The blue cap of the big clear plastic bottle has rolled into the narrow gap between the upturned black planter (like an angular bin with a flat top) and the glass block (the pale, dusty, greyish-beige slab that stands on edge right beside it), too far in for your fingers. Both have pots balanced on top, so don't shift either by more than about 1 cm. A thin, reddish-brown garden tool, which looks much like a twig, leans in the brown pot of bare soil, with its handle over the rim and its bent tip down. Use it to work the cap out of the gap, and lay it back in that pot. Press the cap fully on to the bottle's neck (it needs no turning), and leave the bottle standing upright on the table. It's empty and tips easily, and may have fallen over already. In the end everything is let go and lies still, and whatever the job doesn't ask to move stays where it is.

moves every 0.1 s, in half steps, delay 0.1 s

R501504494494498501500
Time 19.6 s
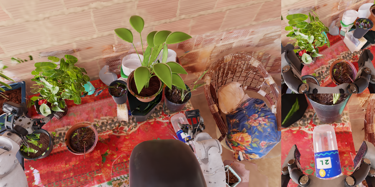C561 R561773356485560579598502517121e584765236 L388702345530527591595500469121e392738234

R505506489489496502500
R510506482482494500500
R512510474475492501500
R514510473473490500500
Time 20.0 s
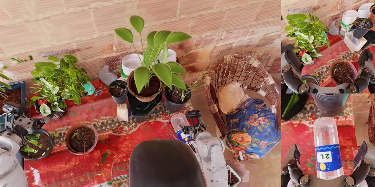C561 R561776351481570569598507521121e588764239 L388702345530527591595500469121e392738234

R519514471471490502500e554482535
R519514470469490501500e566476536
R524516468467492499500
R517516469467492501500
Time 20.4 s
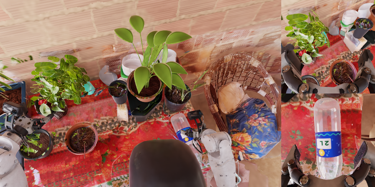C561 R564779344474583549595514526121e599759245 L388702345530527591595500469121e392738234

R520518468467490501500e621418538
R524518468470490497500e599420535
R524514475474492496500
R515510481480494499500
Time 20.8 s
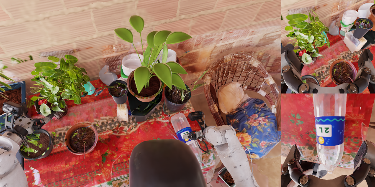C561 R567782337470591528593521529121e617747251 L388702345530527591595500469121e392738234

R511508486484496500500
R509508486486498499500e529462517
R509508488488498499500e526464514
R509508490488498499500
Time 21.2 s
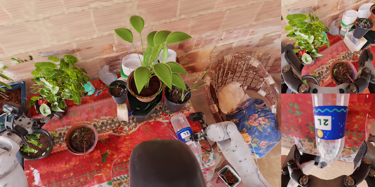C561 R568784334469594517592525530121e622740255 L388702345530527591595500469121e392738234

R508504494492498498500
R505502495494498501500e518472510
R504504491492498500500e522464513
R509504496495500497500
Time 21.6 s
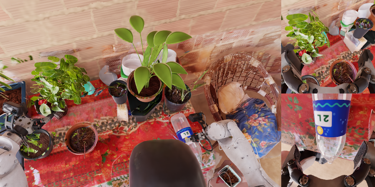C561 R569785332468594511592527530121e625737257 L388702345530527591595500469121e392738234

hold
hold
hold
hold
hold
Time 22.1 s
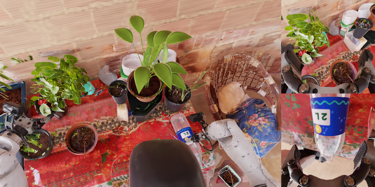C561 R569785332469595510592527529121e626735257 L388702345530527591595500469121e392738234

hold
R496516501
R491530502
R485546503
R481554502e502494511
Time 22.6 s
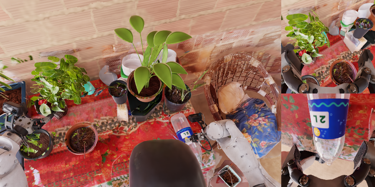C561 R568790333470595511592527528121e625735258 L388702345530527591595500469121e392738234

R486536499e511478513
R496528499
R493528505
R487532501
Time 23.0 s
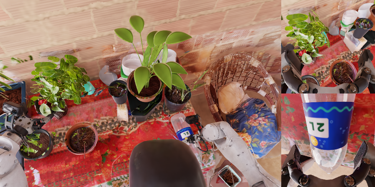C561 R566797333469595510592527528121e625734260 L388702345530527591595500469121e392738234

R490520500e502492511
R492516500e506486512
R499514504
R496516501
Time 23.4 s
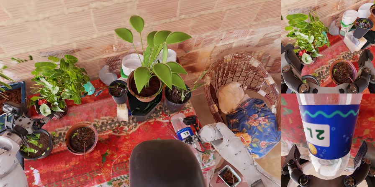C561 R564801333469595510592527529121e625734261 L388702345530527591595500469121e392738234

R494510501
R494510501
R494514501
R494516501e500494510
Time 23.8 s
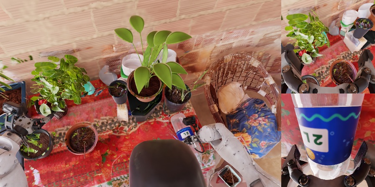C561 R564804334469595510592527528121e624735261 L388702345530527591595500469121e392738234

R494510501e504488509
R500502500500498500466
R500498502500498500466
R500500500500498500477
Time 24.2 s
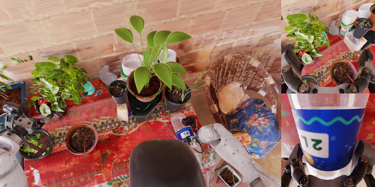C561 R563805334469595510592527529104e625734262 L388702345530527591595500469121e392738234

R500500500500498500484
R498500500500498500484
R498500500500498500484
hold
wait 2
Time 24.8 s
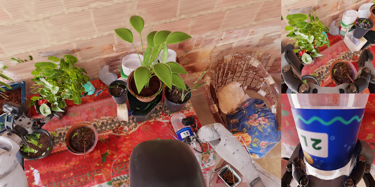C561 R563805334469595509592527529104e625734263 L388702345530527591595500469121e392738234

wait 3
R500480500
R500462500
R494454501504512509490
R490460500506520518490
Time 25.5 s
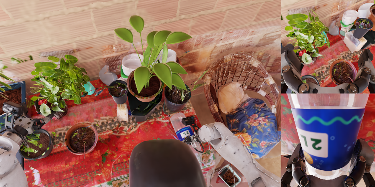C561 R562799334466594511591530528104e626732261 L388702345530527591595500469121e392738234

R488474491503524521490
R486480489503528523490
R486484489502528525490
R488484489501528525490
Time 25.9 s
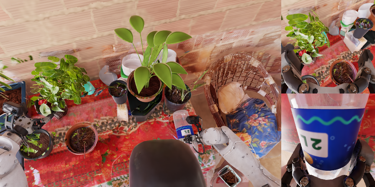C561 R558793333453585521588546513104e630729254 L388702345530527591595500469121e392738234

R488484491499528524490
R486484491496526526490
R486484491494526525490
R487484493494526525490
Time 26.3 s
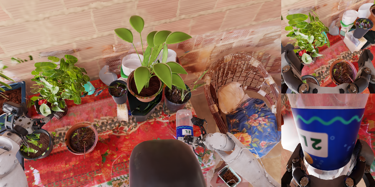C561 R554789332441575531578562496104e632728247 L388702345530527591595500469121e392738234

R487484493492526527490
R485484494490524526490
R482482496490524526490
R482480498489524528490
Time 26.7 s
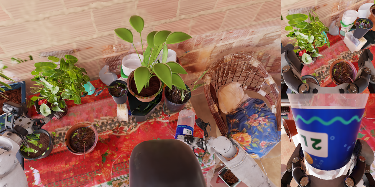C561 R551785332433564538562576480104e631730241 L388702345530527591595500469121e392738234

R484482498486522527490
R484484500486522527490
R483482502486522527490
R484482500484520527490
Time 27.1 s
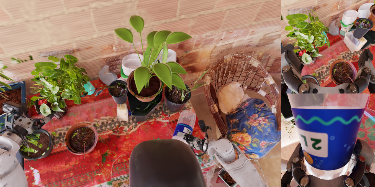C561 R547780332427553543540584464104e628735235 L388702345530527591595500469121e392738234

R483480502482520527490
R483480504482520527490
R483478504481518529490
R485480505479516528490
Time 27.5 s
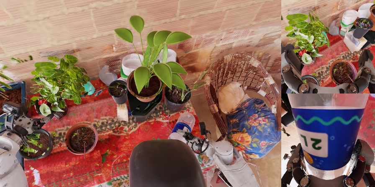C561 R543776334423544547517585449104e622742231 L388702345530527591595500469121e392738234

R484480507478516526490
R486480509478516526490
R483476511479516528490
R483478511477514528490
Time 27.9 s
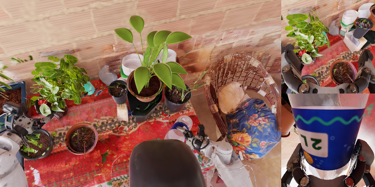C561 R540772335421536550494576436104e615748229 L388702345530527591595500469121e392738234

R481478510478512526490
R485478513478512526490
R483478511476512525490e483514504
R485478513474512525490e492508508
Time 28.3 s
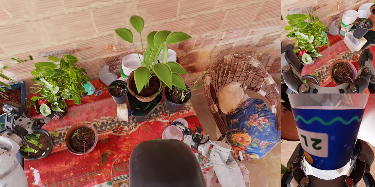C561 R537768338420529552473561425104e608754228 L388702345530527591595500469121e392738234

R481482510476508523490
R479480510476508525490
R481486510474508525490e491508510
R483486512474508525490e507498516
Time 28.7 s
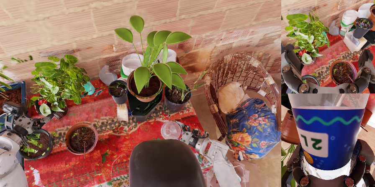C561 R533764341419523553458539418104e604757230 L388702345530527591595500469121e392738234

R485496513472508522490
R483498512472508522490
R484502515474508523490e500502516
R484504517474508523490e506498518
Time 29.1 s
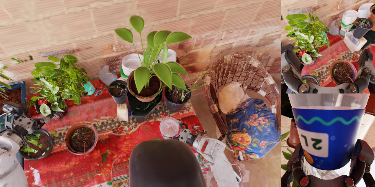C561 R530763344418519554448514416104e603758232 L388702345530527591595500469121e392738234

R492508508483502511490
R493504505490502508490
R492506506488504509490
R493506505490502506490
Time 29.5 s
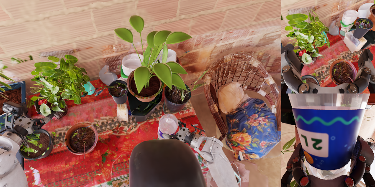C561 R528765345418519554445500417103e604758234 L388702345530527591595500469121e392738234

R498506502e509496506
R500510500e512494503
R500516498
R500516500
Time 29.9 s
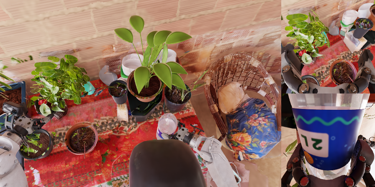C561 R528767346418519554444499417104e604758235 L388702345530527591595500469121e392738234

R500510500
hold
hold
R498498498
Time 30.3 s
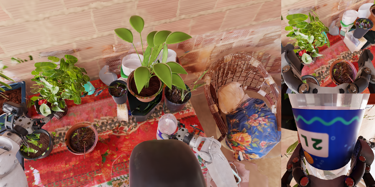C561 R528768346418519554444499417103e604758235 L388702345530527591595500469121e392738234

R498498498
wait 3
R498504498
R498510498
R500512498
R500516498
R500518498
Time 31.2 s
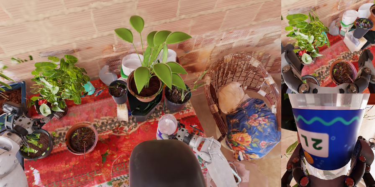C561 R528769346418519554444499417103e603758235 L388702345530527591595500469121e392738234

R498516498
R498514498e510494502
R498516498e512494503
R503514503
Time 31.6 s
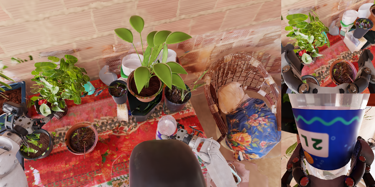C561 R527771345418518554445499416103e604758235 L388702345530527591595500469121e392738234

R503516503
R503522503
R500500500500500500490
R500500500
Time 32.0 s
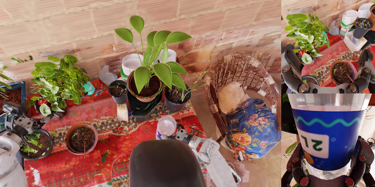C561 R527771345417517554445499416103e604757235 L388702345530527591595500469121e392738234

hold
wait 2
L502502500e500500498
L507510506498498498500e499500494
L512520511497498495500e499500485
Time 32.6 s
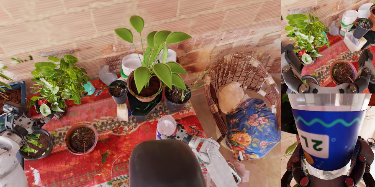C561 R527771345417517553446499416103e604757236 L388702346530527592595499469121e392738233

L519534515497498493500e499498477
L522544519496494491500e499498469
L528558521494492490500e500496465
L530568519494492490500e499494459
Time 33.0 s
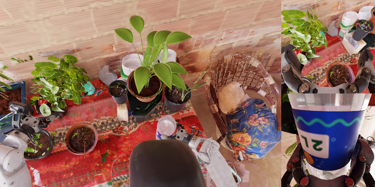C561 R527771345417518553446499416103e604757236 L392709350527526593596493473121e392737227

L531580515494490488500e500492455
L532590511494488490500e499490451
L534598506495486493500e499486449
L532602495495486493500e498482446
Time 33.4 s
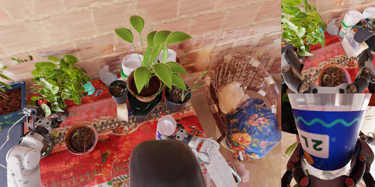C561 R527771345417518553446499416103e604757236 L397725353520525595598485483121e392735218

L533608483495484495500e498478444
L531606472498482498500e498474444
L535606457500484500500e500470447
L533600444500486502500e499466449
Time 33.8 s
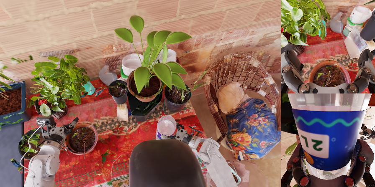C561 R527771345417518553446499416103e604757236 L402744348507523597599483497121e392730208

L534592434499486504500e499462451
L534578424501486506500e498460454
L536566416503488507500e500460457
L535554411504490509500e501458461
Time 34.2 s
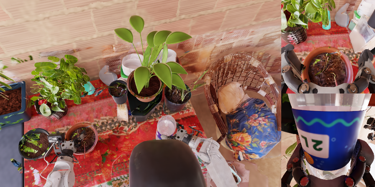C561 R527771345417518553446499416103e604757236 L407758334495519598599488507121e392723199

L535540410504490509500e499458467
L535528410504492509500e498458471
L536516414504496509500e499460475
L532508421502496509500e499464479
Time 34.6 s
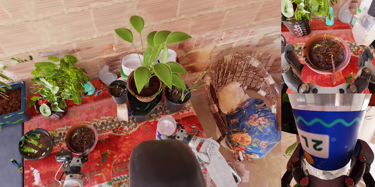C561 R527771345417518553446499416103e604757236 L413762317488513598599495513121e392715193

L528502431503496507500e500468484
L526496440505498505500e499472487
L521494452503498505500e498478491
L516496465501498504500e499482494
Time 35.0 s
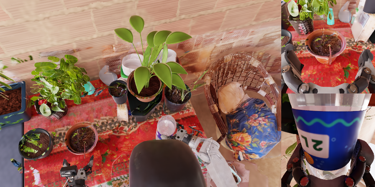C561 R527771345417518553446499416103e604757236 L418761305484509598599499516121e391710190

L511498478e499490496
L504500491e500494498
hold
hold
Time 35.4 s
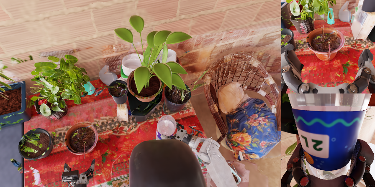C561 R527771345417518554446499416103e604757236 L419761302484509598599500516121e392709189

hold
hold
L501516504502500500460
L500534508502500500460
L497552512502500500460
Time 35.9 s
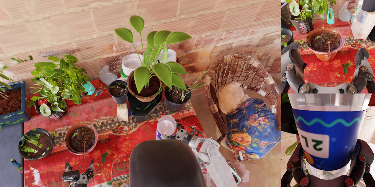C561 R527771345417518554445499416103e604757236 L419764302484508598599500516090e392712190

L499558514504500501460
L500538510502498500460
L500532510502498500463
L497534512504500501479
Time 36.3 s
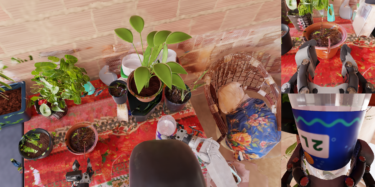C561 R527771345417518554445499416103e604757236 L419773305483507598599501517035e395720191

L498536510502500498491
L498518508
L500512510
L499514514
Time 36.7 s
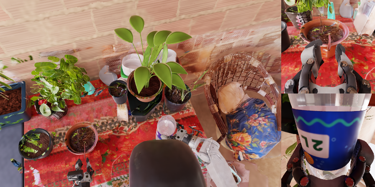C561 R527771345417518554445499416103e604757236 L419778306483506598599500517026e397724192

L499514514
L500510510
L500508510
L500510510
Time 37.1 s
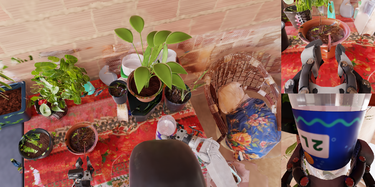C561 R527771345417518554445499416103e604757236 L418780308483506598599500517026e398727193

L499508512
L499508512
L500506508500500500474
L502502502500500500474
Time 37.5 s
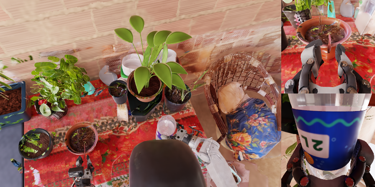C561 R527771345417518554445499416103e604757236 L418781310483505598599501517014e399728194

L502502500500500500486
L502502500500500500494
L500502502500500500494
L500502502500500500494
hold
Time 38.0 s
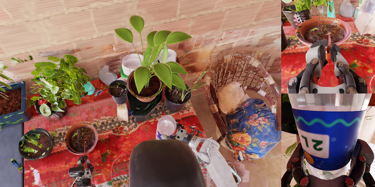C561 R527771345417518554445499416103e604757236 L418781310483505598599501516007e398728194

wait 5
L500482498
L500462498
L506438501
L512428503
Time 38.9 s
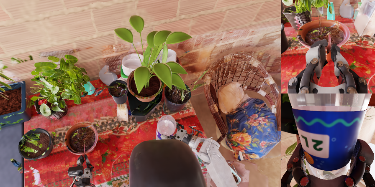C561 R527771345417518554445499416103e604757236 L419775310483506598599501517007e397726194

L539448509500506502494
L560474516499512504494
L560488516499510504494
L559494520499508504494e514532509
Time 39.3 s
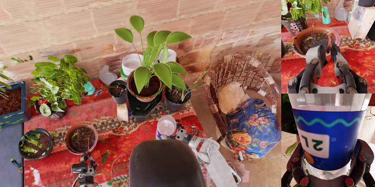C561 R527771345417518554445499416103e604757236 L428769313489507599599503511007e395725196

L567500521500510502494e523540509
L569502522500510502494
L544502514500506502494
L541506518502504502494
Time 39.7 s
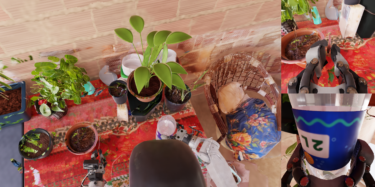C561 R527771345417518554445499416103e604757236 L441770316495509600600505504007e399732198

L552514524499504506494e539548509
L564516527499506506494e547554509
L539508517
L536514521500500502494
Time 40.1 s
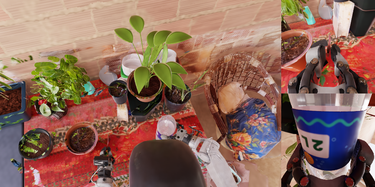C561 R527771345417518554445499416103e604757236 L451774320498510600600509501007e405741201

L547524527499500506494
L558526532499500506494e564552517
L536514523e553534500
L532520522499498504494
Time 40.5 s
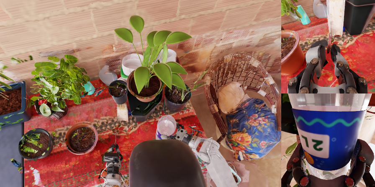C561 R527771345417518554445499416103e604757236 L461779325498511599599513500007e414748205

L538528529498498508494
L552532534499498506494
L533518524e556526507
L533520524499498504494e563522504
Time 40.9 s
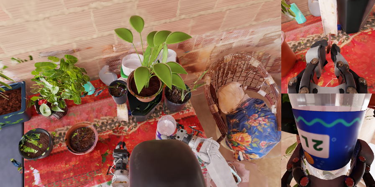C561 R527771345417518554445499416103e604757236 L470784330498512599598517500007e424755209

L537532529496494507494
L548534533498496508494
L532518524
L519514527501498504494e544510514
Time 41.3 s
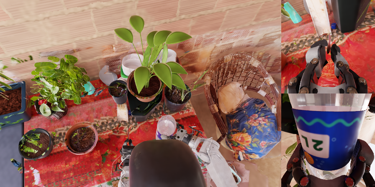C561 R527771345417518554445499416103e604757236 L477791335495514599598521502007e435759213

L513514534e548510515
L511514533500496502494
L508510528
L507506522502496502494
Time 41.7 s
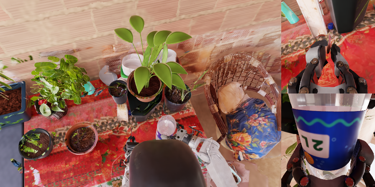C561 R527771345417518554445499416103e604757236 L481794341493515599597524503007e441761216

L502504517
L501502515
L501500515e525500499
L501502515502498502494e529500500
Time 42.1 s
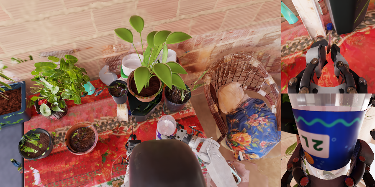C561 R527771345417518554445499416103e604757236 L482795344493514599597525504007e445761219

L497506512
L499506512
L500498510
L497496505
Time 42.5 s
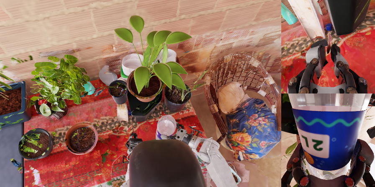C561 R527771345417518554445499416103e604757236 L483796346492514599597526505007e448762220

L495496503
L495496503
L496496501
L496496501
L498498502
hold
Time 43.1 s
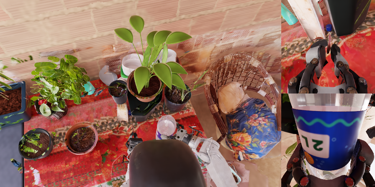C561 R527771345417518554445499416103e604757236 L482796346491514599597525505007e448762221

hold
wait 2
L498500516500500502494
L497500530
L498498545499500504494
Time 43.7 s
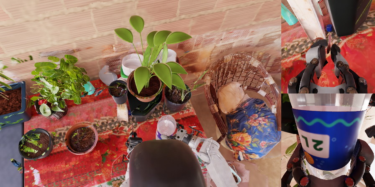C561 R527771345417518554445499416103e604757236 L482796349491514599596526505007e448762223

L499498551
L498496555501500504494
L495498556501500504494
L496500552499500504494
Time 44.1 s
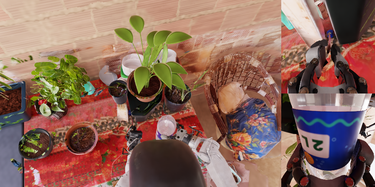C561 R527771345417518554445499416103e604757236 L481796359491513599596529505007e450762231

L497500549
L499500539500500502494
L499500531
L501500525
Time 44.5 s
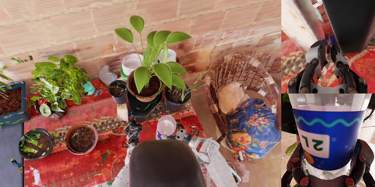C561 R527771345417518554445499416103e604757236 L480796367490514599595531505007e451762239

L499500522
L500506516
L499512512
L501516506
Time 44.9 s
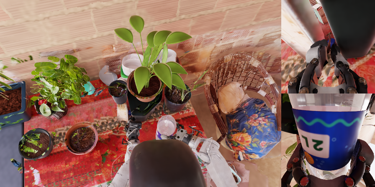C561 R527771345417518554445499416103e604757236 L480797371490513599595531505007e452762242

L501514504
L501512504
L501512504
L502514502
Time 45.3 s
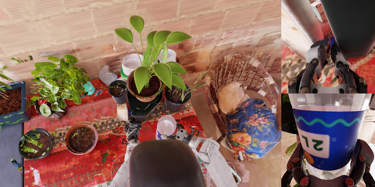C561 R527771345417518554445499416103e604757236 L480800372490513599595531505007e453761244

L504510501
L502504500
hold
hold
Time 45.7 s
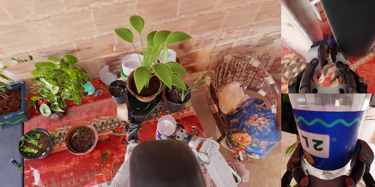C561 R527771345417518554445499416103e604757236 L480801372490514599595531505007e453761244

hold
L504498493498502502494
L504498484497502505494
L505500479494500509494
L505500477491500510494
L509494477491500512494
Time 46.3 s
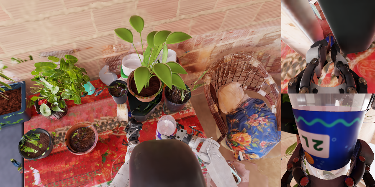C561 R527771345417518554445499416103e604757236 L481801369490517598593536503007e452762242

L507496477489500514494
L512494476489500514494
L512494476489500514494
L512496476487502513494
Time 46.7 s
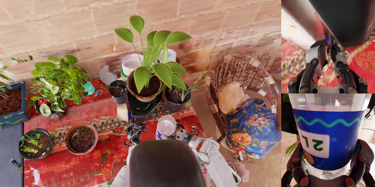C561 R527771345417518554445499416103e604757236 L482799365487524596589546500007e450762240

L512496476489502512494
L512496476489502512494
L512500474489502512494
L510498476491502510494
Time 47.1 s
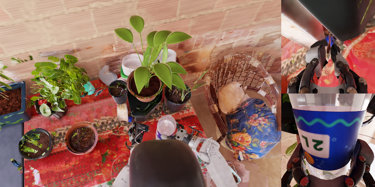C561 R527771345417518554445499416103e604757236 L484798361486531594584553496007e449762238

L510500476492502508494
L508500473492502506494
L506502473495502503494
L505504470498500502494
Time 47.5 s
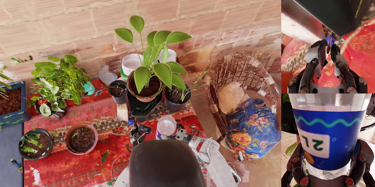C561 R527771345417518554445499416103e604757236 L485798356485534593582557492007e448762235

L503504470497500503494
L497504467498502502494
L492502465498504502494
L486504462498506502494
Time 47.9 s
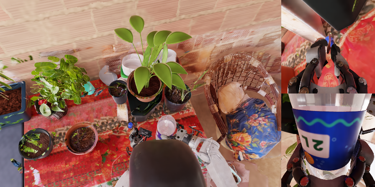C561 R527771345417518554445499416103e604757236 L485798350486535593581558490007e445762231

L483504459498506500494
L481504457500506500494
L483504457500506500494
L483504457498508500494
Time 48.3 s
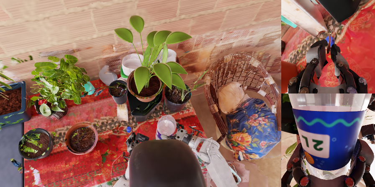C561 R527771345417518554445499416103e604757236 L481798343490535593581558487007e438762224

L483502459498508500494
L487502475
L491504477
L491502477500502500494
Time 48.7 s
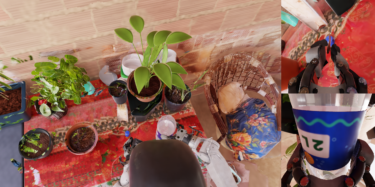C561 R527771345417518554445499416103e604757236 L478798337493536593580558484007e433760219

L489502477
L490502481500502500494
L491502484
L491502484500502500494
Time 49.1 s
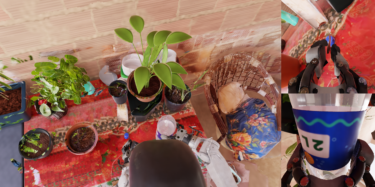C561 R527771345417518554445499416103e604757236 L477798334495535593580558483007e430759216

L493502484
L491502486500502500494
L492502488
L495502493
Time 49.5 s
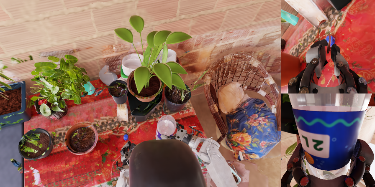C561 R527771345417518554445499416103e604757236 L475798332496535594580558482007e428758214

L499502496
L499502496
L499502496
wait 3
L500482500
L500464502
L488444499503500495494
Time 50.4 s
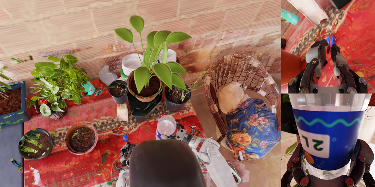C561 R527771345417518554445499416103e604757236 L475795331496535593580558481007e426757212

L475436492507498487494
L455440482513494478494
L445444473516492473494
L436450467516492473494
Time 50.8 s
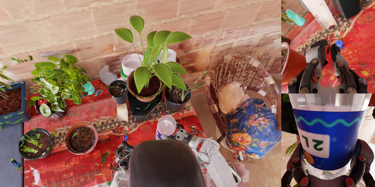C561 R527771345417518554445499416103e604757236 L467783328498528596588546489007e420752207

L436448467519492471494
L435456469516492475494
L437464471513492478494
L448470478510494482494
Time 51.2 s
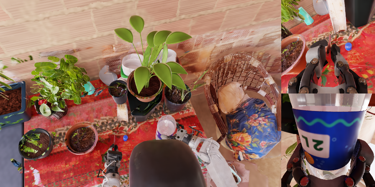C561 R527771345417518554445499416103e604757236 L455774322497517599596528498007e412744198

L443476479510492484494e495466460
L437478479510490484494e500466457
L432484476508490483494
L431486478507492487494
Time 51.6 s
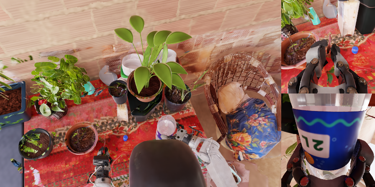C561 R527771345417518554445499416103e604757236 L442769317493510599599515506007e410736190

L429492478507492489494
L429492480507490489494
L427498479505490489494
L427500479505490489494
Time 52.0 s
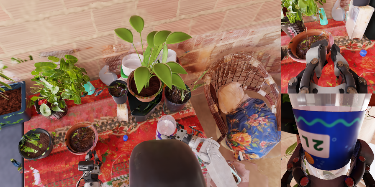C561 R527771345417518554445499416103e604757236 L428768313487507599599506512007e409730185

L435502481504492491494
L459522489501496494494
L479538495
L488540497500498498494
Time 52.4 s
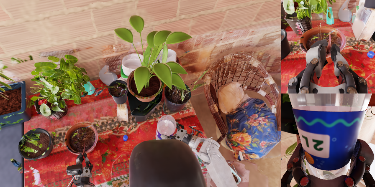C561 R527771345417518554445499416103e604757236 L419772310484506599599501516007e410728182

L496524501
L500520502
L502518502
L502518502
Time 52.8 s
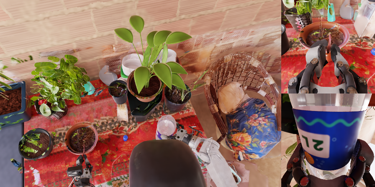C561 R527771345417518554445499416103e604757236 L418777310483506598599500517007e411730183

L502514502
L502506502
L502508502
L502510502
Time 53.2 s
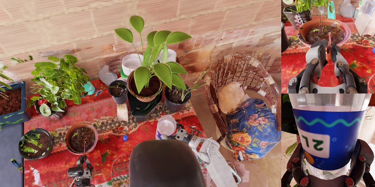C561 R527771345417518554445499416103e604757236 L418779310483506598599500517007e412732184

L502512502
L502508502
L503504503500500500522
L503502503500500500522
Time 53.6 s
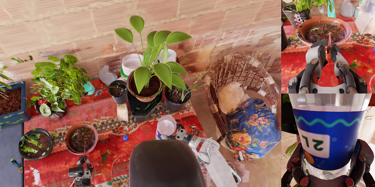C561 R527771345417518554445499416103e604757236 L418781310483506598599500517011e412733184

L502500502500500500517
hold
hold
hold
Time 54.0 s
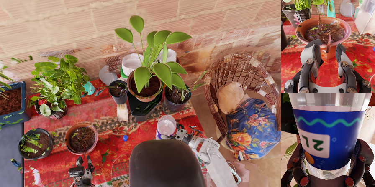C561 R527771345417518554445499416103e604757236 L418781310483506598599500517028e412731184

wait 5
L502484492498502500500
L503466486494504499500
L508450481490508498522
L517442479486510499522
L542466495480516499513
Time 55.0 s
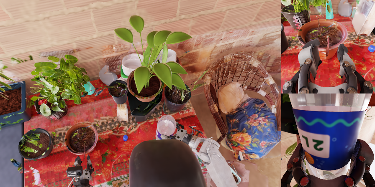C561 R527771345418518554445499416103e604757236 L420773307488513598599501512047e407725182

L563494512475522501500
L546500513485516501500
L548500515488514499500
L561512520478518499500
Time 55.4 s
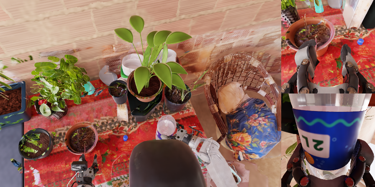C561 R527771345418518554445499416103e604757236 L430773310499528596600502501049e401720185

L551502520485516501500
L548504523485516501500
L558518525477520503500
L548506523485516501500
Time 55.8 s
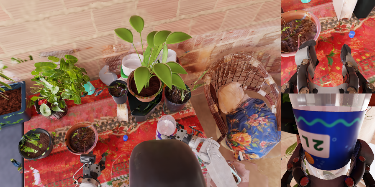C561 R527771345418518554445499416103e604757236 L441777314510543590599502488049e396724193

L545510529487516503500
L550528534478520505500e482538572
L538516533487516503500
L533518536488514506500
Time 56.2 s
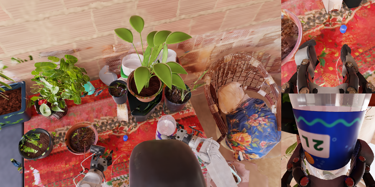C561 R527771345418518554445499416103e604757236 L449780320518553583597502477049e393730205

L538538539480518508500
L532526538484516507500
L530524540487514505500
L537536543480518508500
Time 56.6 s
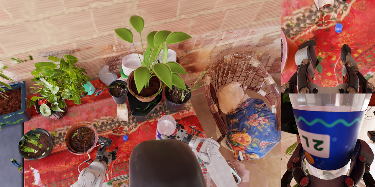C561 R527771345418518554445499416103e604757236 L456788326524565572594503466049e395738217

L530528540484514507500
L531526542487514505500
L534536539482516506500
L530530538484514507500
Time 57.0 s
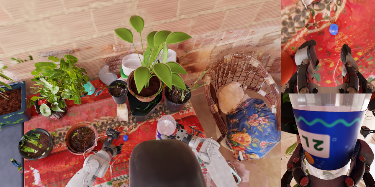C561 R527771345418518554445499416103e604757236 L462795334528575560589503455049e399744230

L525522532487512505500
L521520525489510504500
L517516522491508504500
L515514516493506503500
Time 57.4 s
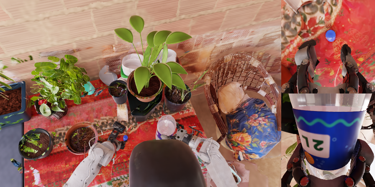C561 R527771345418518554445499416103e604757236 L467800339529581551586502449049e404748241

L513510513496506501500
L508510508496504501500
L506508508496504501500
L509510506496504501500
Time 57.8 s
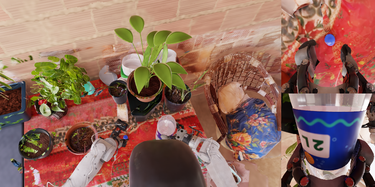C561 R527771345418518554445499416103e604757236 L468802342529583548584501446049e406748246

L509510506495504503500
L509510506493506503500
L505504505
hold
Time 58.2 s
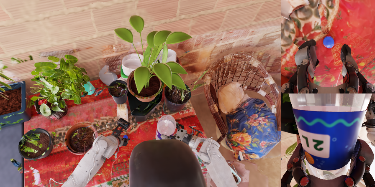C561 R527771345418518554445499416103e604757236 L470803343529585544583501444049e408749249

hold
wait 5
L505514505
L506524508
L505518505
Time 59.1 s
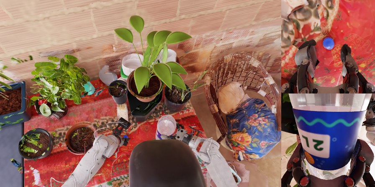C561 R527771345418518554445499416103e604757236 L471806344530585544583500444049e409749249

L503514507
L505514507
L505514505
L505512505
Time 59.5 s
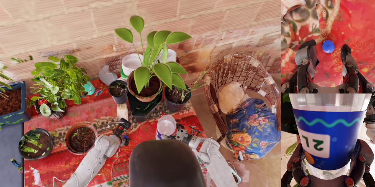C561 R527771345418518554445499416103e604757236 L471809344529585543583500444049e410750250

L503508507
L501510504
L500512502
L500510500
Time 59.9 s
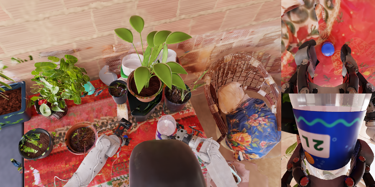C561 R527771345418518554445499416103e604757236 L472811345529585544583500444049e411750251

L500506500500500500489
L500504500500500500489
L500502500502500500493
hold
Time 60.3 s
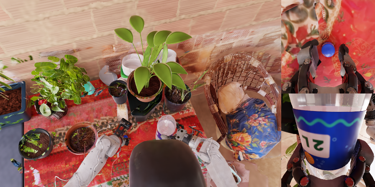C561 R527771345418518554445499416103e604757236 L472811345529585544583501444039e411750251

hold
hold
hold
L500500500500498500461
L498500500500498500461
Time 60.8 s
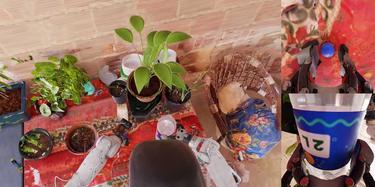C561 R527771345418518554445499416103e604757236 L472811345529585544583501444030e411751250

L500500500500500500472
L500500500500500500472
L500500500500500500472
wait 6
L499482496
L500466490
L504442484
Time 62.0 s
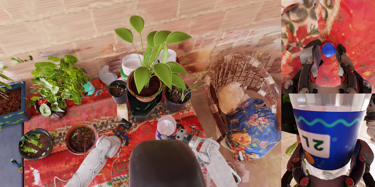C561 R527771345418518554445499416103e604757236 L472808344529585544583501444029e410750250

L507426479
L518408484502504498490
L528402486502506498490
L537394492503506497490
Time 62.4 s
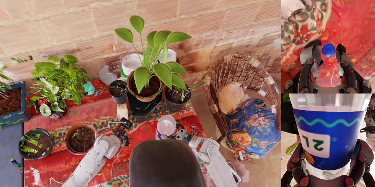C561 R527771345418518554445499416103e604757236 L475792340530585543582500443029e408748251

L539392492503506497490
L541392493504506499490e489470555
L543392493504508499490e485460564
L539394492504508499490
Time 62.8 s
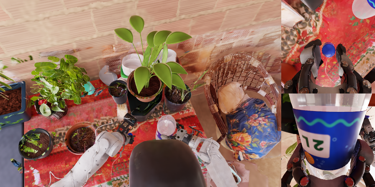C561 R527771345418518554445499416103e604757236 L483771337533585542579500439029e408744260

L539394492504508499490
L541392491504508499490e489432577
L541392491504508499490e472398586
L532394495506508501490
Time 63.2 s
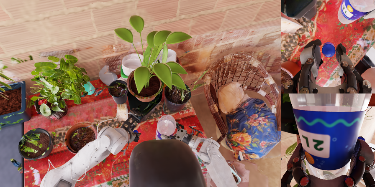C561 R527771345418518554445499416103e604757236 L491751334536584540576498435029e407732274

L534394495506506501490
L548402495504506501490e508388572
L560410499503508503490
L567436505503508505490
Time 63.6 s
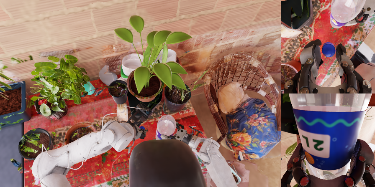C561 R527771345418518554445499416103e604757236 L501732333538584540573499431029e408713288

L569458503501506504490e550434548
L561472502497506503490e547442537
L536480504
L528492513
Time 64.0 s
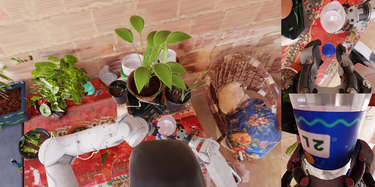C561 R527771345418518554445499416103e604757236 L512725333538584538570500428029e416701296

L531500515e522466513
L533500516e518458512
L523498516
L518500510
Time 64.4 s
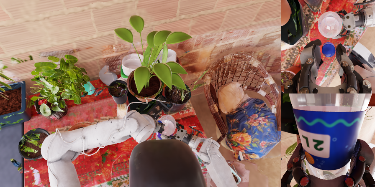C561 R527771345418518554445499416103e604757236 L518725336538584537570500428029e420696298

L513500507
L511500507e502460502
L512500509e500452502
L505500513
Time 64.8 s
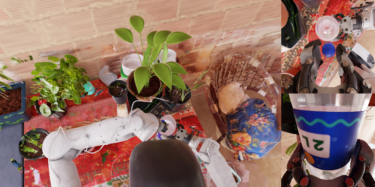C561 R527771345418518554445499416103e604757236 L521726337539584537570500428029e422693299

L508502510
L511504507
L507502506e504478501
Le498478500
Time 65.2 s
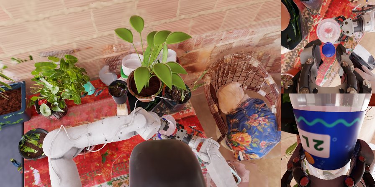C561 R527771345418518554445499416103e604757236 L523726338539585537570499428029e423689300

L497498503
L498498502
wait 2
L509500512
L521502523
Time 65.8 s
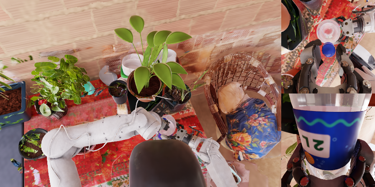C561 R527771345418518554445499416103e604757236 L523726339538585538570500429029e424687300

L531502528
L529502527e529480507
L520500519e519478504
L512502517
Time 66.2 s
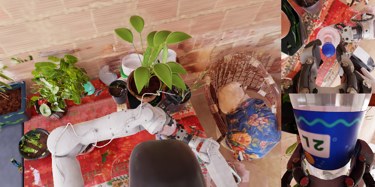C561 R527771345418518554445499416103e604757236 L528726344538585538570500429029e429686301

L515506514
L510506509
L505508503
L502512500
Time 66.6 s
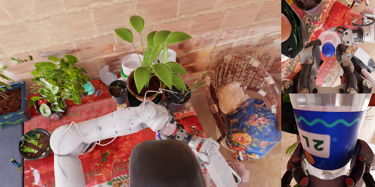C561 R527771345418518554445499416102e604757236 L530727346538584538570500429029e431685302

L502516498e500494500
L502518498e498494500
L498514500
L498514498
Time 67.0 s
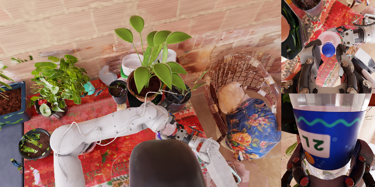C561 R527771345418518554445499416102e604757236 L530730346538584538570500429029e431685302

L500510498
L500508498
L501506496
L501506496
L501506496
L501506496
L501506496
L501504496
L499504496
L498510498
L498516498
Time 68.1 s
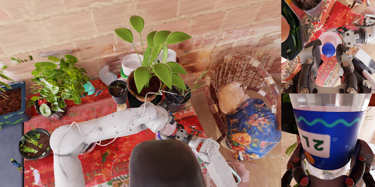C561 R527772345418518554445499416102e604757236 L530731347538584538570501429029e431685302

L497518495
L497520495
L495524497
L493530496
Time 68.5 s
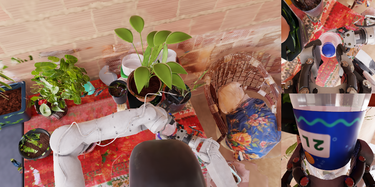C561 R527772345418518554445499416102e604757236 L531732347539583539570500429029e430686302

L493534494
L491538494495502505490
L490536491495502505490
L491526494495500505490
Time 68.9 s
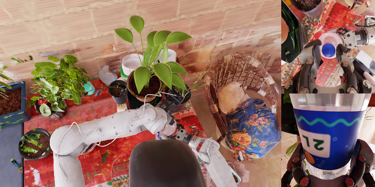C561 R527772346418518554445499416102e604757236 L531733347540583539569500428030e430687301

L491526494495500505490
L489526493495500505490
L489526493495500505490
L489526493495500505490
L489526493495500505490
L490526491495500505490
L490532491495500505490
L488536491495500505490
L488536491495500505490
L488536491494500507490
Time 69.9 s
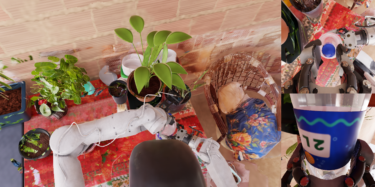C561 R527772346418518554445499416102e604757236 L531733348541582540569500428029e429687301

L488536491494498507490
L488534491494498507490
L488536491494500507490
L488536491492500506490
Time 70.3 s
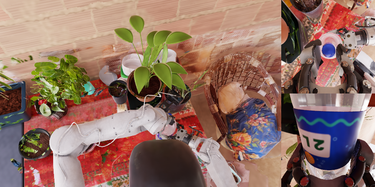C561 R527772346418518554445499416102e604757236 L531733348541582540570501428029e429688301

L488536491492500506490
L488534491492500506490
L490528491494500507490
L491520494494500507490
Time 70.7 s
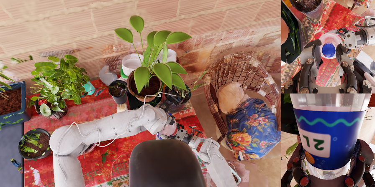C561 R527772346418518554445499416102e604757236 L531733348541582540569501428029e430687301

R498498500 L493514494492500506490
L493508494495500505490
L495502497
L497498497
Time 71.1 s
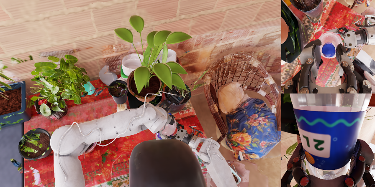C561 R527772346418518554445499416102e604757236 L531733348539584538569501428029e430687302

L498498498497500503522
L498500498498500502522
L500500500500500500518
L501494504
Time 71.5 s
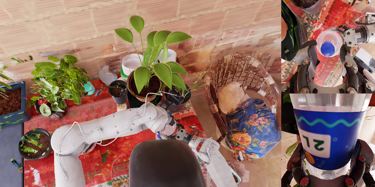C561 R527772346418518554445499416102e604757236 L530734347538585537569500428049e431686302

L501494504
L501494504
L501494504
L500496502500500500510
L500496502500500500510
L500498502500500500506
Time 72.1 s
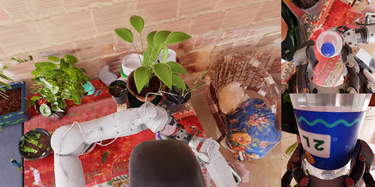C561 R527772346418518554445499416102e604757236 L530733347538585537570500428058e431686302

hold
hold
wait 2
R498500498502500502514 L495484495
R498500498502500502508 L490466490
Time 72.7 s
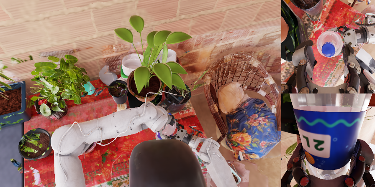C561 R527772346418518554445500416104e605757236 L530732347538585537569500428059e430685301

R498500498500500502515e511494505 L476454486
R498490502502500502509e513492507 L463452481
R499490504502500500507 L447460480
R500492502 L439468478
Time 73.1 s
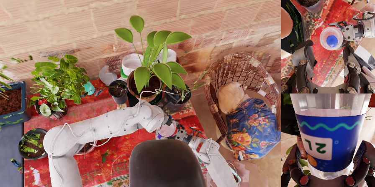C561 R527772345417518554445499416119e606757236 L523723343538585537569500428059e424682299

R500496500 L437476478
R512494492 L439476478
R526494485 L437474478
R524498487 L455480483e455476471
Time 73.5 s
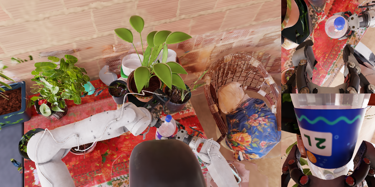C561 R529771344418517554445499417119e607755234 L510718339538585537570500428059e413680294

R527498480 L468486489e467476476
R535492471 L469488491
R540494468 L481494496
R535496471 L494498499
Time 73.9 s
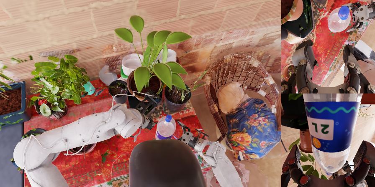C561 R536769340418517555444499417119e611752230 L504716337538585537570500428059e407677290

R528498476
R521496480e529472488 Le497482493
R516496483e528474494 Le497480493
R515500489
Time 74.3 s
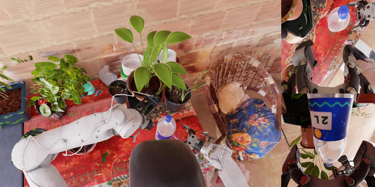C561 R541768336417517554445499416119e616748226 L504716337538585537570500428059e407676289

R512500491
R512498491
R512498491
R511498488
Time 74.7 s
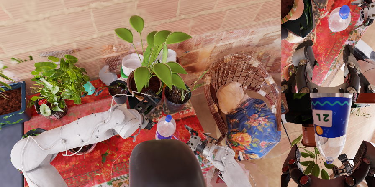C561 R544768335418517555444499417119e618745225 L504716337538585537570500428059e407675289

R507498489e518480500
R502500492e516484504 Le497486495
R498504498 Le497486495
hold
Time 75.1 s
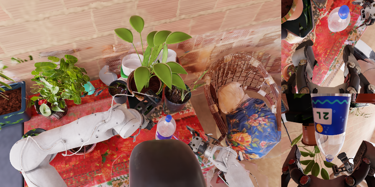C561 R545768334417517554445499416119e620743225 L504716337538585537570500428059e406674289

hold
hold
hold
hold
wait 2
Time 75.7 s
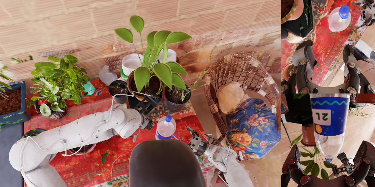C561 R544768334417517554445499416119e620743225 L504716337538585537570500428059e406673289

hold
hold
hold
hold
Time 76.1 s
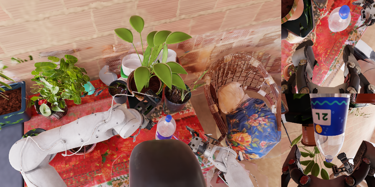C561 R544768334417517554445499416119e620743225 L504716337538585537570500428059e406673289

hold
hold
hold
hold
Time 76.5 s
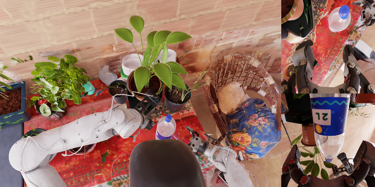C561 R544768334417517554445499416119e620743225 L504716337538585537570500428059e406673289

done
